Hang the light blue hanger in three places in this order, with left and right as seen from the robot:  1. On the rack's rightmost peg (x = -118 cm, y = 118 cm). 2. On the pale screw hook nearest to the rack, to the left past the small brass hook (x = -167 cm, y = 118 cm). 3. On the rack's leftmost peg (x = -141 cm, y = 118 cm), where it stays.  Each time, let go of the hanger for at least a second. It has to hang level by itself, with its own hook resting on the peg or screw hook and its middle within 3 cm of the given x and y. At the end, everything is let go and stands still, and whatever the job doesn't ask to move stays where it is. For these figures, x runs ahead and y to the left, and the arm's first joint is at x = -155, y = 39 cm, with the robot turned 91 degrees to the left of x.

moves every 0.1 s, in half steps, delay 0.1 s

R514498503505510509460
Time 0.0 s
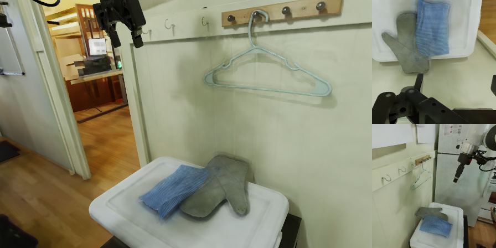C522 R463505391511597520424495564089e387412284

R530498506511520517460
R559494515521540533460
R585490522529556543467
R607488531534568551478
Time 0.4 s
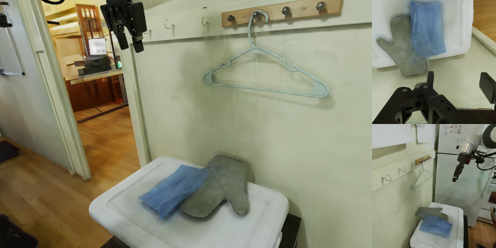C522 R467505391504596526432483572059e389412286

R619488535536574557488
R624488535535576562500
R623486538536576563500
R623484538536576563500
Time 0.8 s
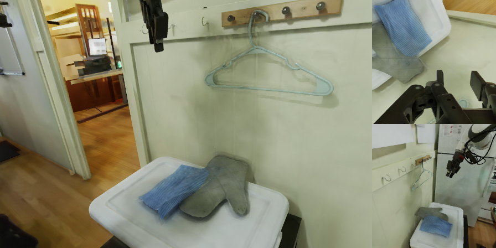C522 R482503394491588546471453583042e398411292

R621484539536576563500
R621482539537576565500
R622482536537576565500
R624482535538574567500
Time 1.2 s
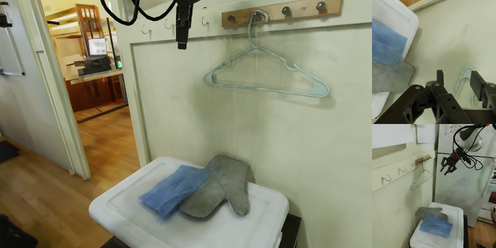C522 R497502398488575565514436576042e407412300

R624482535539574566500
R626482535539574566500
R625482533539574565500
R625482533541574566500
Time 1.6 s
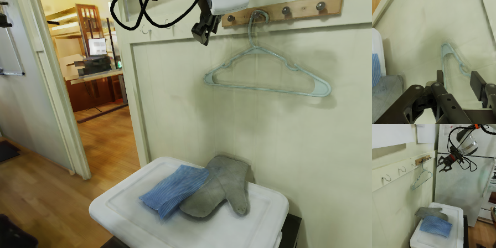C522 R517500403498555584565437543042e416415308

R627482532541576564500
R623484527537572561500
R616488526533568556500
R593488521527554545500
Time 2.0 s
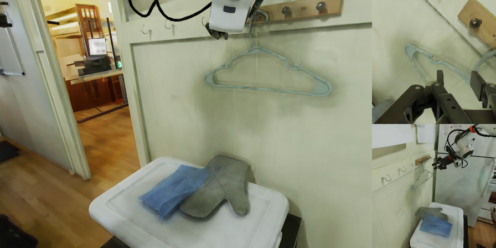C522 R533498406517539591590457502042e422418314

R575490517521542535500
R550492514513526523500
R535492508507516514500
R524492506505510509500
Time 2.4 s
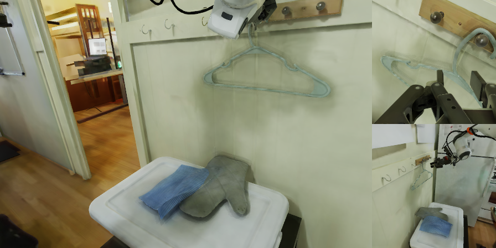C522 R541497408528534590594471482042e424420317

R518492504504508505500
R516494503503506503500
R516496503501506504500
R514496503
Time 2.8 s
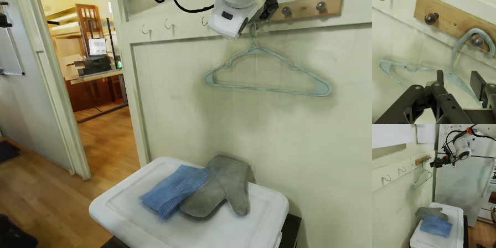C522 R543497408529533590594474479042e425421318

R510498503
R505498502
R502500499
hold
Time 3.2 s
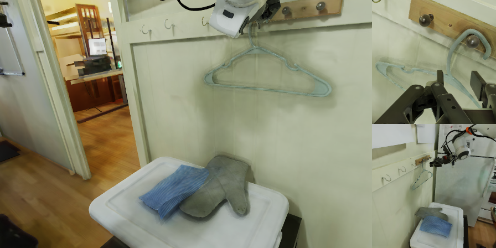C522 R544496409530533589594475477042e425421318

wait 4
R502508516499504498500
R506518534499508498500
R512528555497512497500
R515538569496514495500
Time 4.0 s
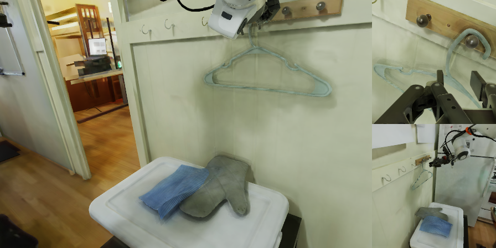C522 R545497411533533588594476474042e426422319

R519536568495512493500
R521534563495508493500
R526526554495504493500
R531520548495502493500
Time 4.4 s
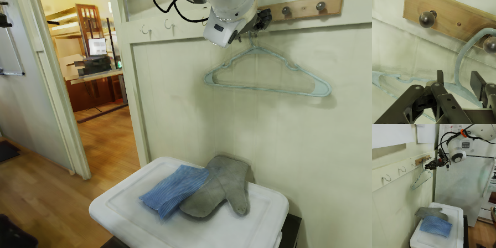C522 R546502420538534586592476469042e428425325

R525512533495500493500
R516508522498500494500
R510504511
R504500505
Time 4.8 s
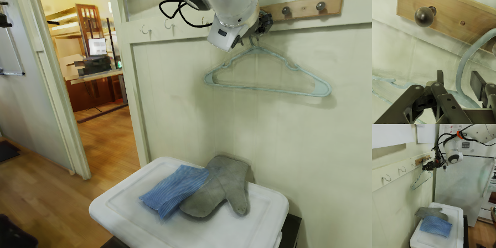C522 R549504425539534586591475468042e431428329

hold
hold
R500498500497500497460
R500500500497500497460
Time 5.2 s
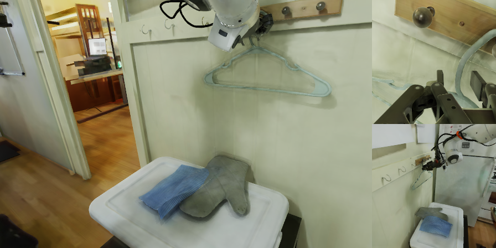C522 R549504425539534586591475468041e431429329

R500502500497500497461
R499502498499500498471
R501502497499500498482
R499502498500500500492
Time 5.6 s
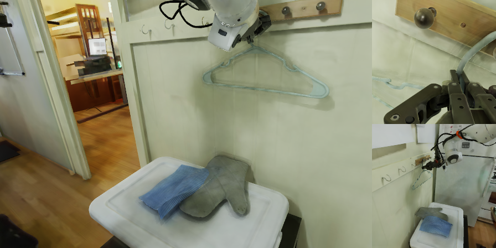C522 R549504425540534585591473468007e430429329

R499502498500500500493
R498502501500500500493
R498502501501500502493
R498482501
R498464501
R495454498
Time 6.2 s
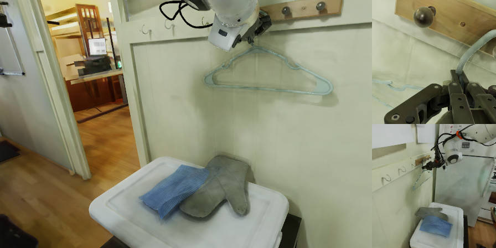C522 R550504425540534585591473468007e430429330

R492448495500500500493
R484456487
R478466480
R463480463
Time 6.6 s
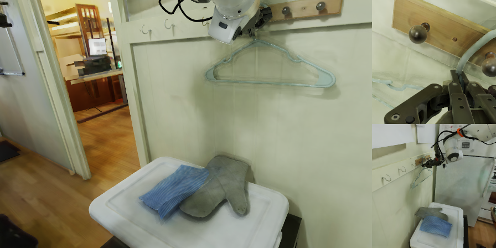C522 R550499425541533585590471467007e429427328

R450490446
R444492433
R442488423
R473486420501494502493
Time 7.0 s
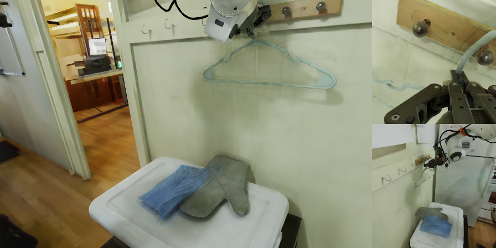C522 R547499419542534584590472466007e427425325

R503484420501490504493
R546484417504486505493
R579488413505484509493
R600492414505484509493
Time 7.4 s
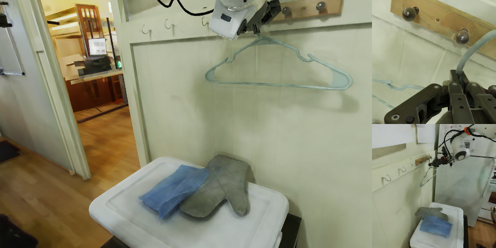C522 R550497408540534585591472468007e427423321

R614498422505484509493
R603504443503486509493
R587508459502488510493
R556510484502490510493
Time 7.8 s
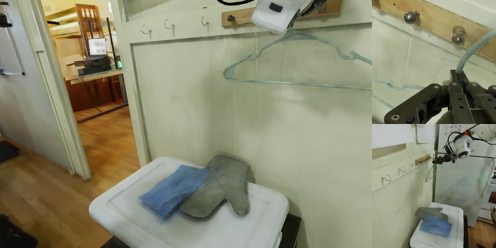C522 R564495395536532588592473472007e434426319

R528506500501492508493
R509502507501492508493
R500498506500492506493
R497496503500494506493
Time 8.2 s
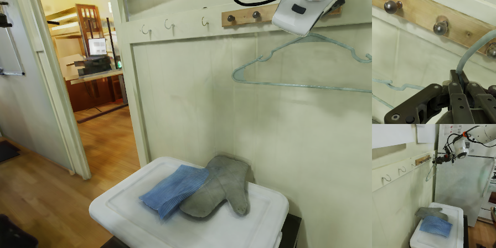C522 R571497393535532588593474473007e440431321

R496496500500494506493
R497496499500496506493
hold
hold
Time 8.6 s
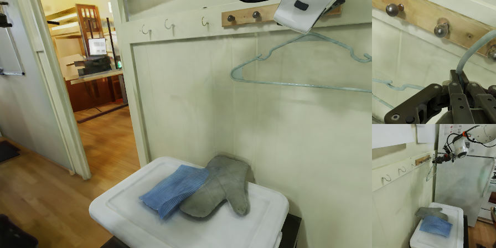C522 R571497393532533589594476475007e441431321

hold
R499502503
hold
hold
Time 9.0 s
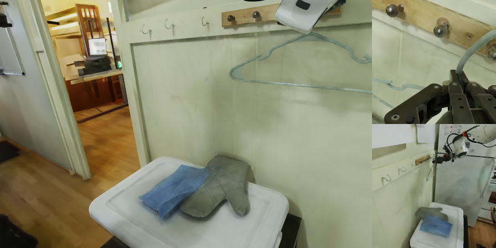C522 R571497393531533589594477476007e441432320

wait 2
R514506510
R528512519
R538514527
R540516532
R540514534
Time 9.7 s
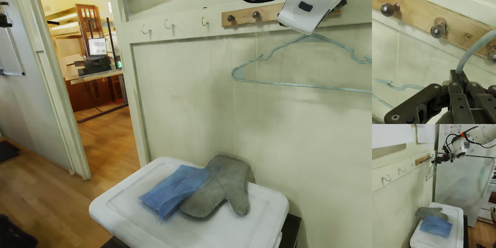C522 R574498395530533589594477476007e443434322

R538510535
R537508531
R533510526
R529516515
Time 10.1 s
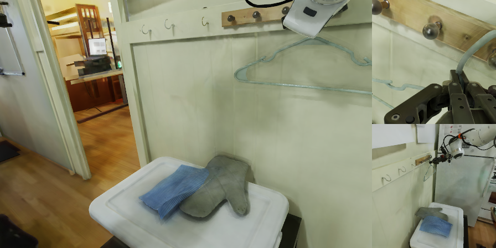C522 R577500400529534589595478477007e447438324

R524520506
R520522501
R516522498
R515514501
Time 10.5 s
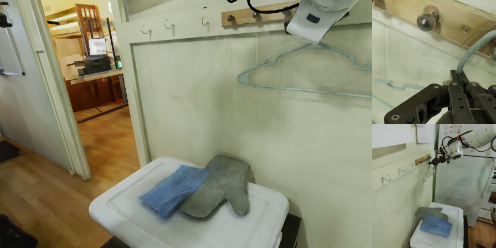C522 R579503401529535589595478478007e449441325

R511506502
R510502503
R507502502
R507502502
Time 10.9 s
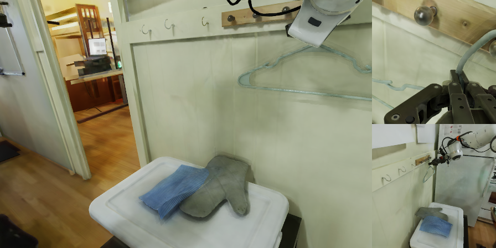C522 R580504401529535589595478477007e450442325

R507502502
R507502502
R506502500
R504502500
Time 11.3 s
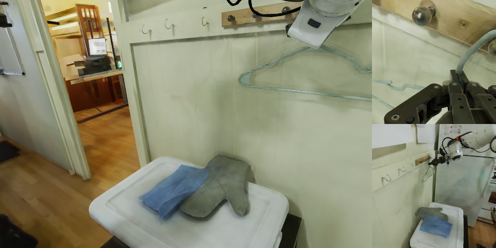C522 R581504401530533589595478476007e450442325

hold
hold
hold
hold
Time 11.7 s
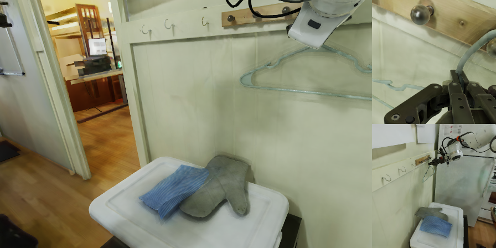C522 R581504401531533589594477476007e450442325

hold
R498502501497500499540
R498502501497500499540
R498502501498500501540
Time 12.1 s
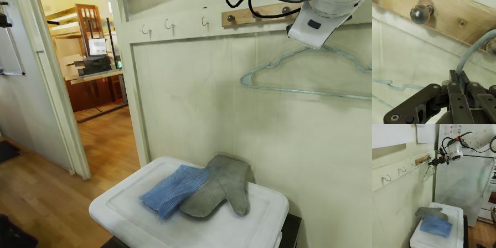C522 R581504401531533589594477475013e450442325

R496500501500500500532
R498498501500500500522
R498496501500500500513
R499496498
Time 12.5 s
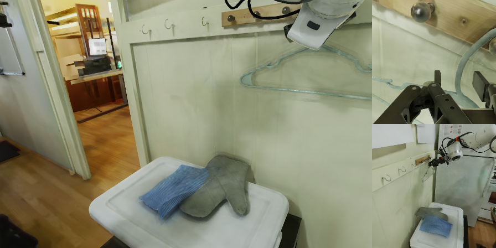C522 R581505401531534589594477475048e450442325

R499496498
R499496498
R499496498
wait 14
R497502499500500500460
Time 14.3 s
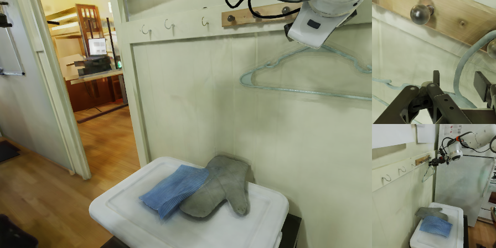C522 R581504401532534589594476475051e450442325

R497502499500500500460
R497502499500500500460
R497500499500500500463
R497500499500500500473
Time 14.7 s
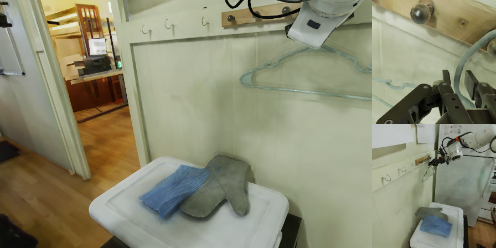C522 R581504401532534589594476475027e450442325

R498500501500500500483
R498500501500500500493
R498500501500500500493
R500500500500500500493
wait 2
R499480503
R496462506
R492454503
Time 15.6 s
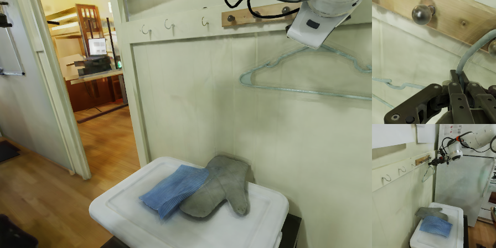C522 R581503401532533589594476475007e450442325

R489454500
R485470488
R480486480
R469498462
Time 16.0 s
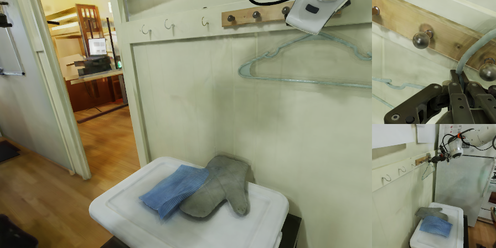C522 R580497401532532589594475475007e448439325

R460504449
R445502448
R433498450
R413494485
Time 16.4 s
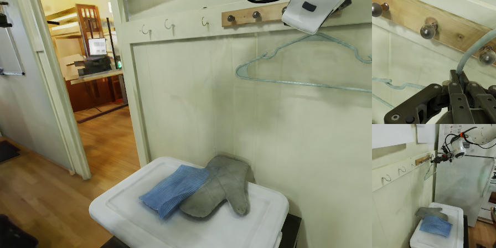C522 R576497395533533588594477474007e444434322

R397492516
R378490556496496500493
R367488579
R359484592496500500493
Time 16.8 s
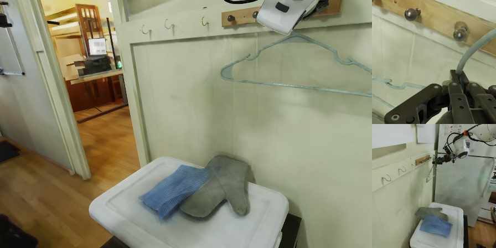C522 R562497397531535589594478476007e435427319

R359482592
R362482587497500499493
R364482582
R368482581497500499493
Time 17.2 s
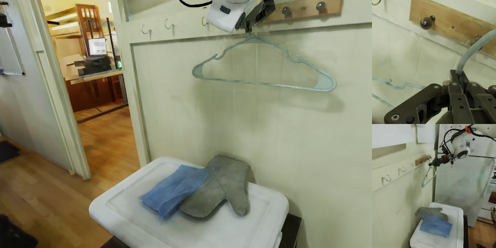C522 R541496413530537588595478477007e424421318

R370482582
R373482583497502499493
R374480585
R376480586497502499493
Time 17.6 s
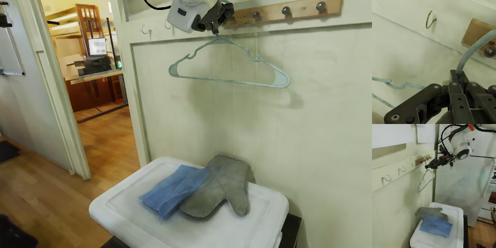C522 R520495427530539587595479477007e416417317

R379480587
R386480584
R394482584499502498493
R420484568
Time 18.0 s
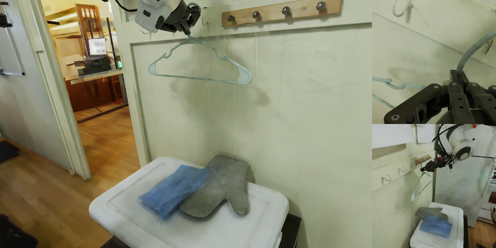C522 R499494440529541587595479478007e410416317

R444482557
R480480537
R503482525
R516482515
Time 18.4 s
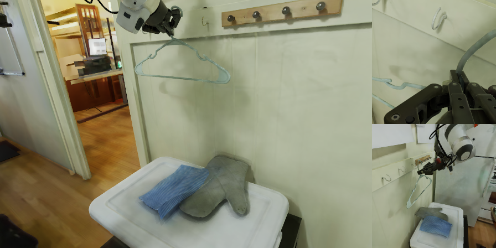C522 R488494446529542586595479478007e407415318

R520484514
R518484515
R518484515
R517486513
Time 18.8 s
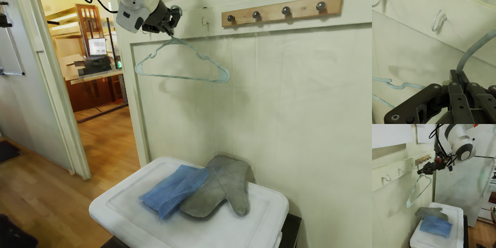C522 R488493447529541586595479478007e407415318

R515494512
R512502508
R507508506
R503508503
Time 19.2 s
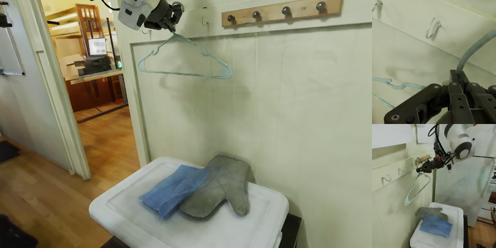C522 R490491448531540586595478477007e408416319

R499504503
hold
R497496499
R497496497
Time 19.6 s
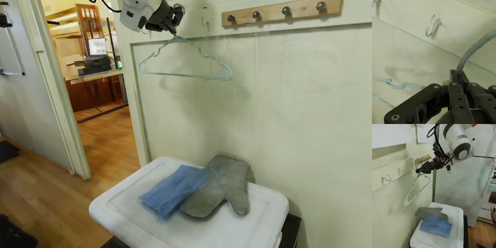C522 R490492449531540586595478477007e408416320

R499498496
R499498496
R499498496
R497498497
R497498497
R497498497
R479502512
R459506528
R433512550
R418516566
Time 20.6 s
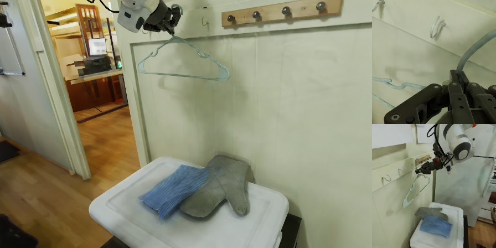C522 R487492450531540587595479476007e408416320

R417520575
R425524579
R461524574
R494520570
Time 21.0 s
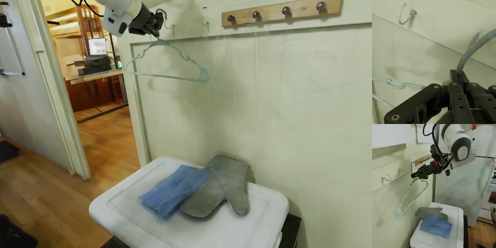C522 R473494459530539587595479477007e407417324

R527516562
R543514559
R549512557
R552512553
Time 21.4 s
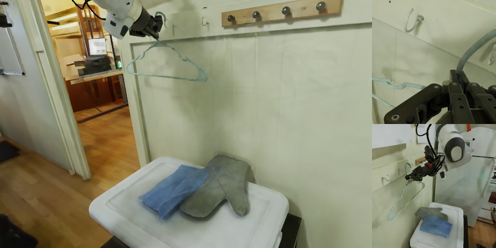C522 R474495467530539587595478477007e409420330

R545512547
R539512541
R531516533
R527518528
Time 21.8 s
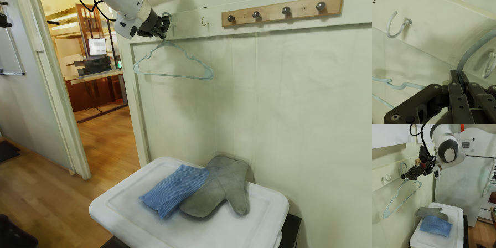C522 R479495471530539587595477477007e411423334

R520528520
R516536513
R510542509
R508542505
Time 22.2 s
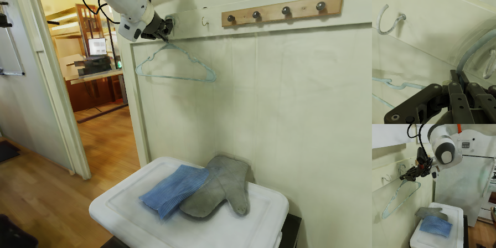C522 R481498473531540586595478477007e413425337

R505536502503498497493
R500528500508498493493
R494524496512496491493
R488522492511496490493
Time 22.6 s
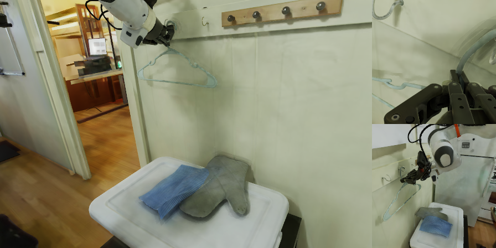C522 R482503473531539586594478476007e413426338

R490520491510496492493
R492518490506498493493
R493510492505498496493e481494501
R493502494e481494501
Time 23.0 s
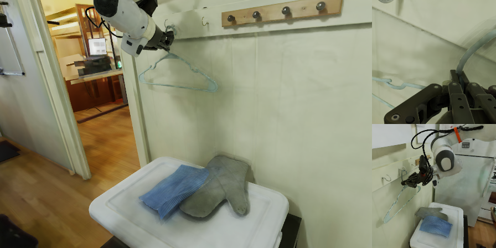C522 R482506472532536588594476475007e413426339

R492502495
R492502496
R492502496
R492502496
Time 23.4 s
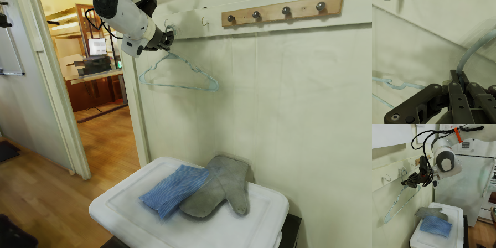C522 R482507472533535588593474476007e411426339

R492502496
R494502496
R496502495
R497500497
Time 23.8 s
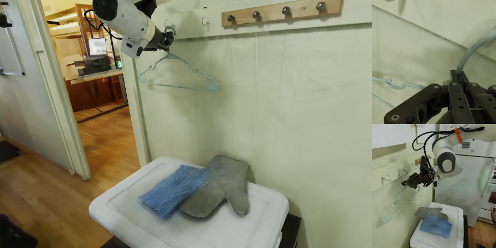C522 R481507472532534589594475476007e411426339

R499502498
hold
hold
hold
R500502500497500499540
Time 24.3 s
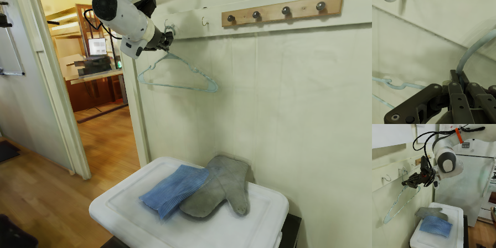C522 R481506471532534589594475476007e410426338

R500502500497500499540
R500502500499500498540
R501498502499500498532
R503494503499500498522
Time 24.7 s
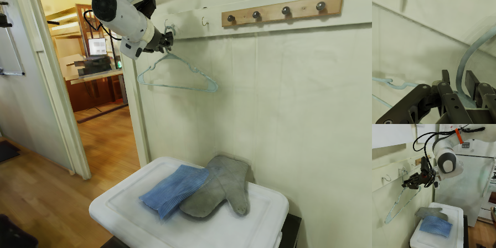C522 R480507471532534589594476476029e410426338

R503494503499500498512
R503494503
R503494503
R503496503
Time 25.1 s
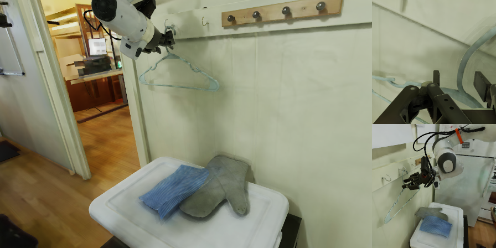C522 R480507471532534589594476476051e410426338

R503498503
hold
hold
hold
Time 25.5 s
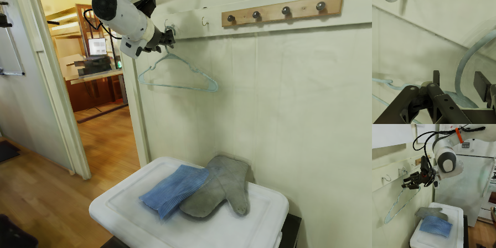C522 R481506471532534589594475476051e410426338

hold
hold
hold
hold
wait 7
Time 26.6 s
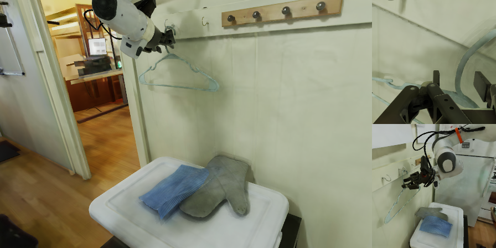C522 R481507471532534588594475476051e410426339

hold
hold
R500498500501500502460
R500498500501500502460
R500500500501500502460
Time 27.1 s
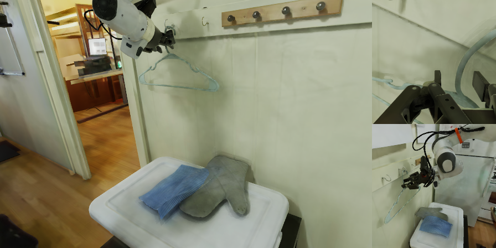C522 R481507472532534588594474476042e410426339

R499500498501500502463
R499500498501500502473
R499500498501500502484
R499500498501500502493
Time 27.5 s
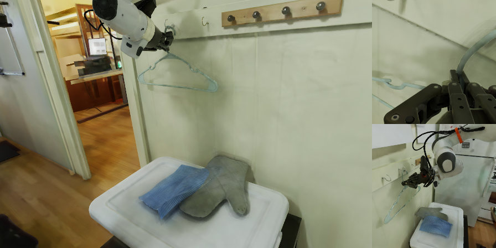C522 R481507472532534588594474476007e410426339

R499500498501500502493
R499500498501500502493
hold
R501492504
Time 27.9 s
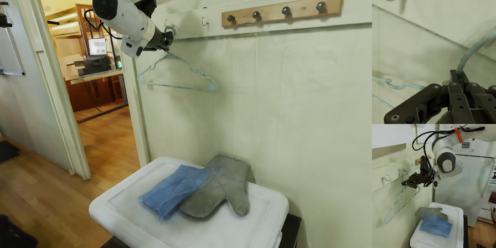C522 R481507472532534588594475476007e410426339

R503486509499500498493
R507482512496500501493
R510478516492500503493
R513474517491500505493
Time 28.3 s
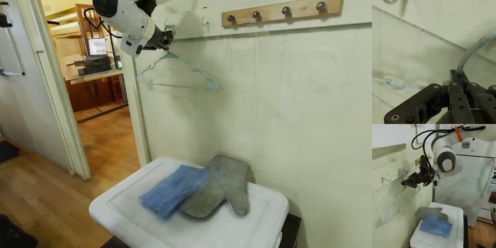C522 R481506472531536588594475477007e411426339

R513474519493502505493
R510470516495502504493
R505470513
R502468510
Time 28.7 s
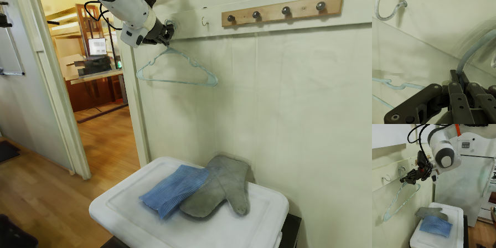C522 R482502473530539587595477478007e411426339

R499464509
R498474507
R499480503
R498488501
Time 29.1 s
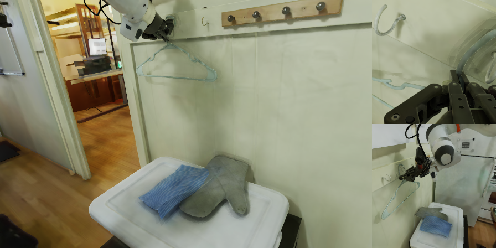C522 R482498475530540586595477478007e412426339

R500492500
R500492500
R498492501
R497492499
R497494499
R499496498
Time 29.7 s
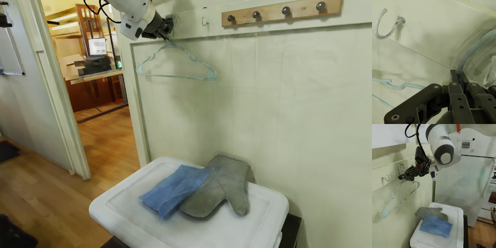C522 R482497475530540586595477477007e412426339

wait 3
R489498487
R479498478
R469496467
R459498458502500499493
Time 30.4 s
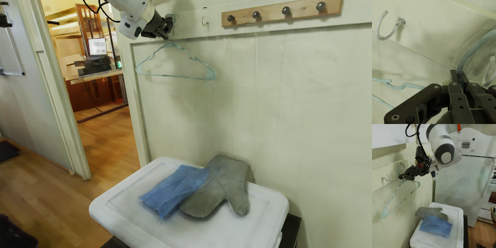C522 R481496474530540586595477477007e411426338

R448500447
R442500436
R458500426
R474498418
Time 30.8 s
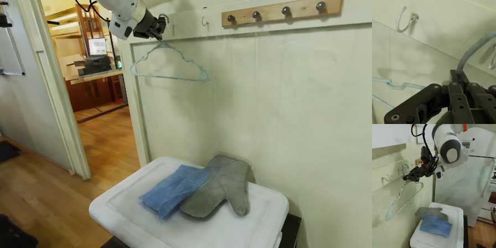C522 R476496469531541586595478476007e409422333

R524498414506496498493
R564498414508498497493
R598500413509498497493
R615502413510498498493
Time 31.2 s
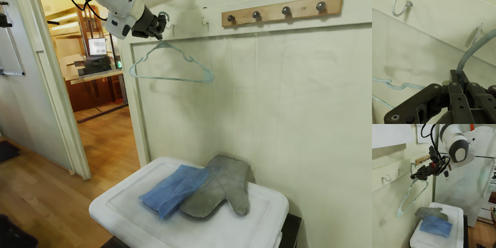C522 R477496458531541586594477477007e407418325

R618504414510496498493
R615504417508496499493
R611504421508496499493
R610504421509496501493
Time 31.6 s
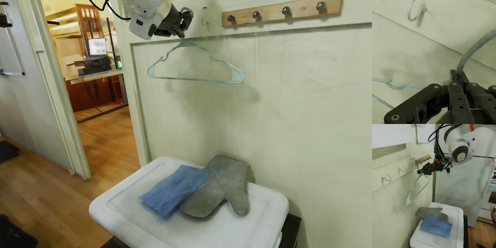C522 R500496444533537587593474475007e411417321

R605504427509496501493
R604506430507496502493
R586510445506496500493
R570512459504496500493
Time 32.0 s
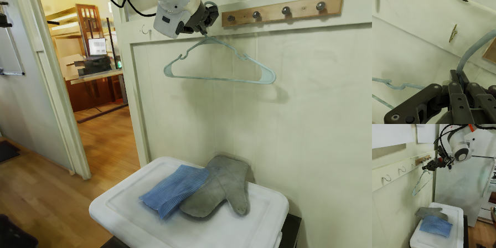C522 R515495433534535587593474474007e414417318

R541514483503496503493
R521512499503494503493
R509508512503494501493
R507506512
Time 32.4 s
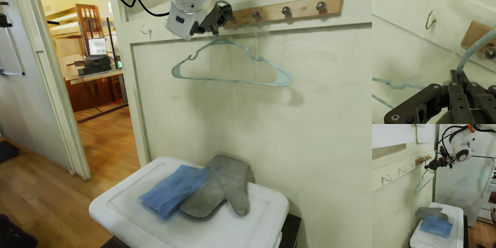C522 R523496426533534588593474475007e416418318

R509506512
R508506510
R507508508
R507506506
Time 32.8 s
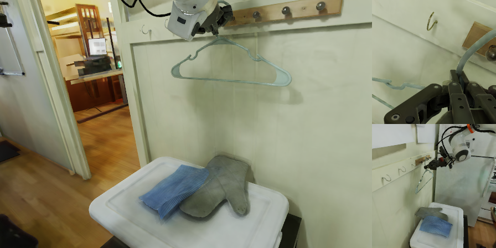C522 R523496427532533589594474476007e417418319

R503504503
hold
hold
R496496501
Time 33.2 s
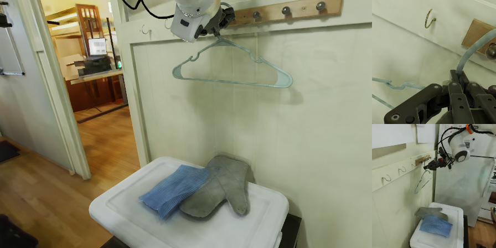C522 R524497427531533589594475476007e418419320

R496498501
R497498499
hold
hold
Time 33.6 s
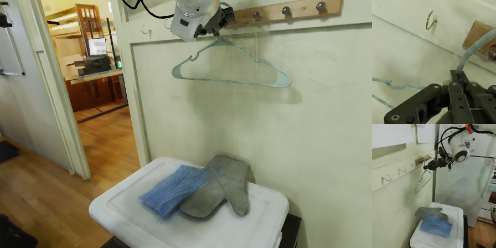C522 R524497428531533589594475476007e418419320

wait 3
R512506510
R525514523
R533516533
R538520539
R539518541
R539516543
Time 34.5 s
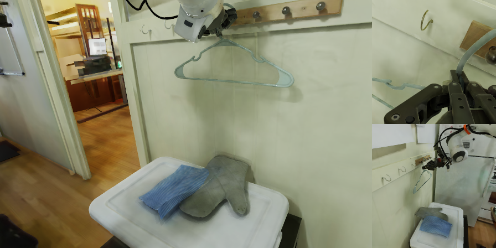C522 R527498431532533589594475476007e420420323

R535516538
R534518534
R526524525
R523528515
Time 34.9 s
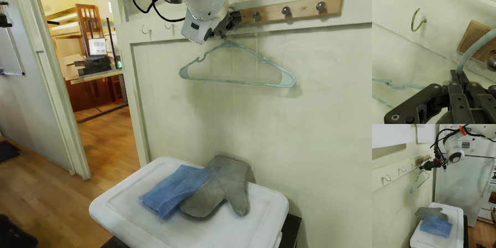C522 R530499435532533589594475476007e422423327

R517532506
R516530503
R515522501
R514512503
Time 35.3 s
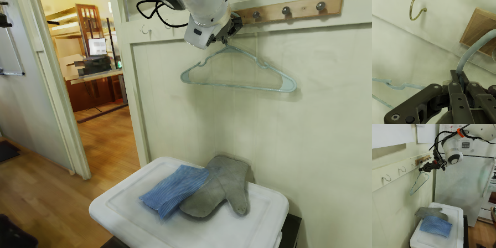C522 R532503436531535588594475477007e424425329

R512508504
R511508502
R511508502
R511508502
R510506503
R507506502
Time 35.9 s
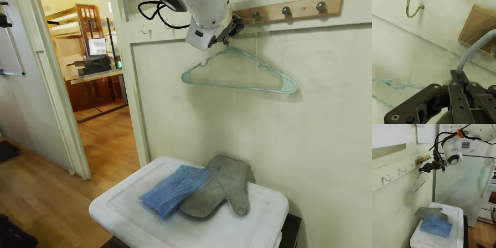C522 R533504436531534589594475477007e424426330

R505502502
hold
hold
hold
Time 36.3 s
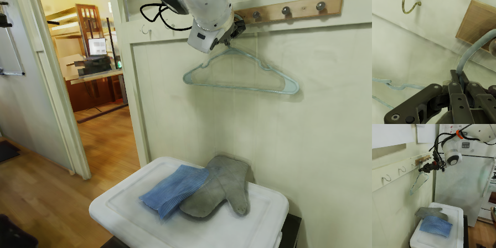C522 R534504436531533589594475476007e425426330

hold
hold
hold
hold
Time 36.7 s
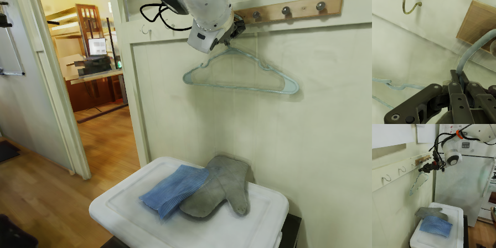C522 R533504436531533589594475476007e425426330

hold
R497500499499502503540
R497500499499502503540
R499500498499502503540
R499500498498502501532
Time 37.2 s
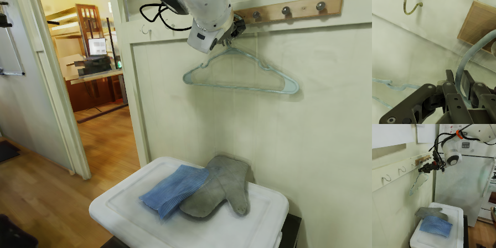C522 R533504436531533589594475477024e425426330

R496492482498502501522
R491484469500502500512
R482478458
R474476446
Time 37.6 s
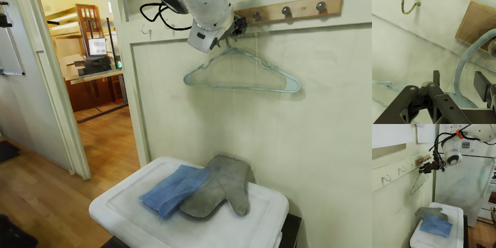C522 R534504435532533589594475476051e425426330

R460478427
R447480413
R437480398
R428480390
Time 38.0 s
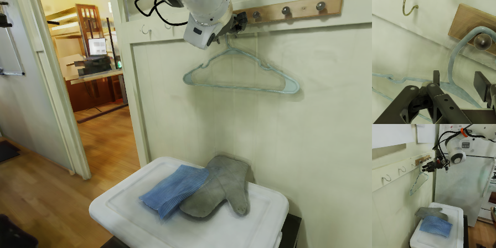C522 R532501428534533588593475474051e422422324

R428480397
R429482407500494500500
R442486436500492500500
R455492459501492502500
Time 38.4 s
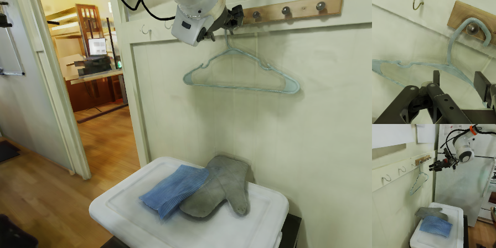C522 R527499416535534588593475473051e417417315

R466496478500492500500
R474502486501494502500
R479504491501494502500
R479502491501494502500
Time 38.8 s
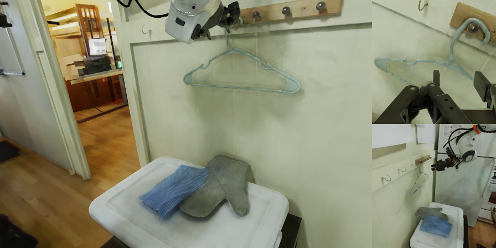C522 R523498412534534588593475474051e414415311

R483498494
R489496493
R492496496
R496498500
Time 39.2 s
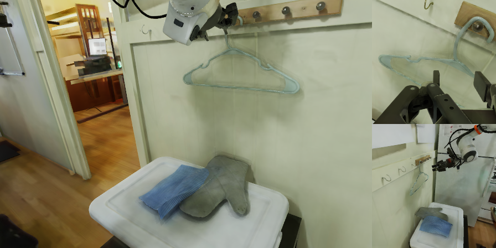C522 R521498411532534589594475476051e413415310

hold
R500500504
R501502504
R503502503
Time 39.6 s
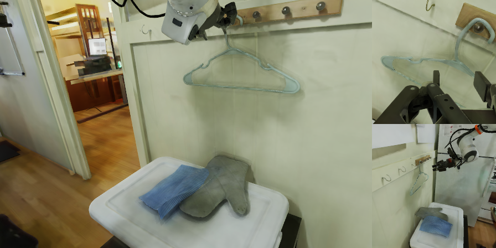C522 R520498411531533589594475476051e413414309

R504502500
R504502500
R504502500
R505502502
R503502503
R503502503
R503502503
R505502502
R504502500
R504502500
R504502500
R504502500
R504500500
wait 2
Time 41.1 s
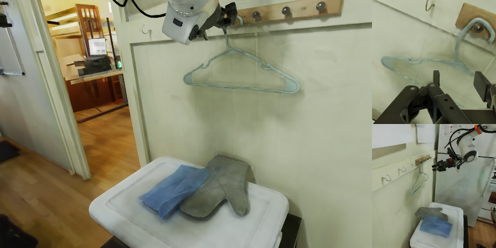C522 R521498411531533589594476476051e413415310

done
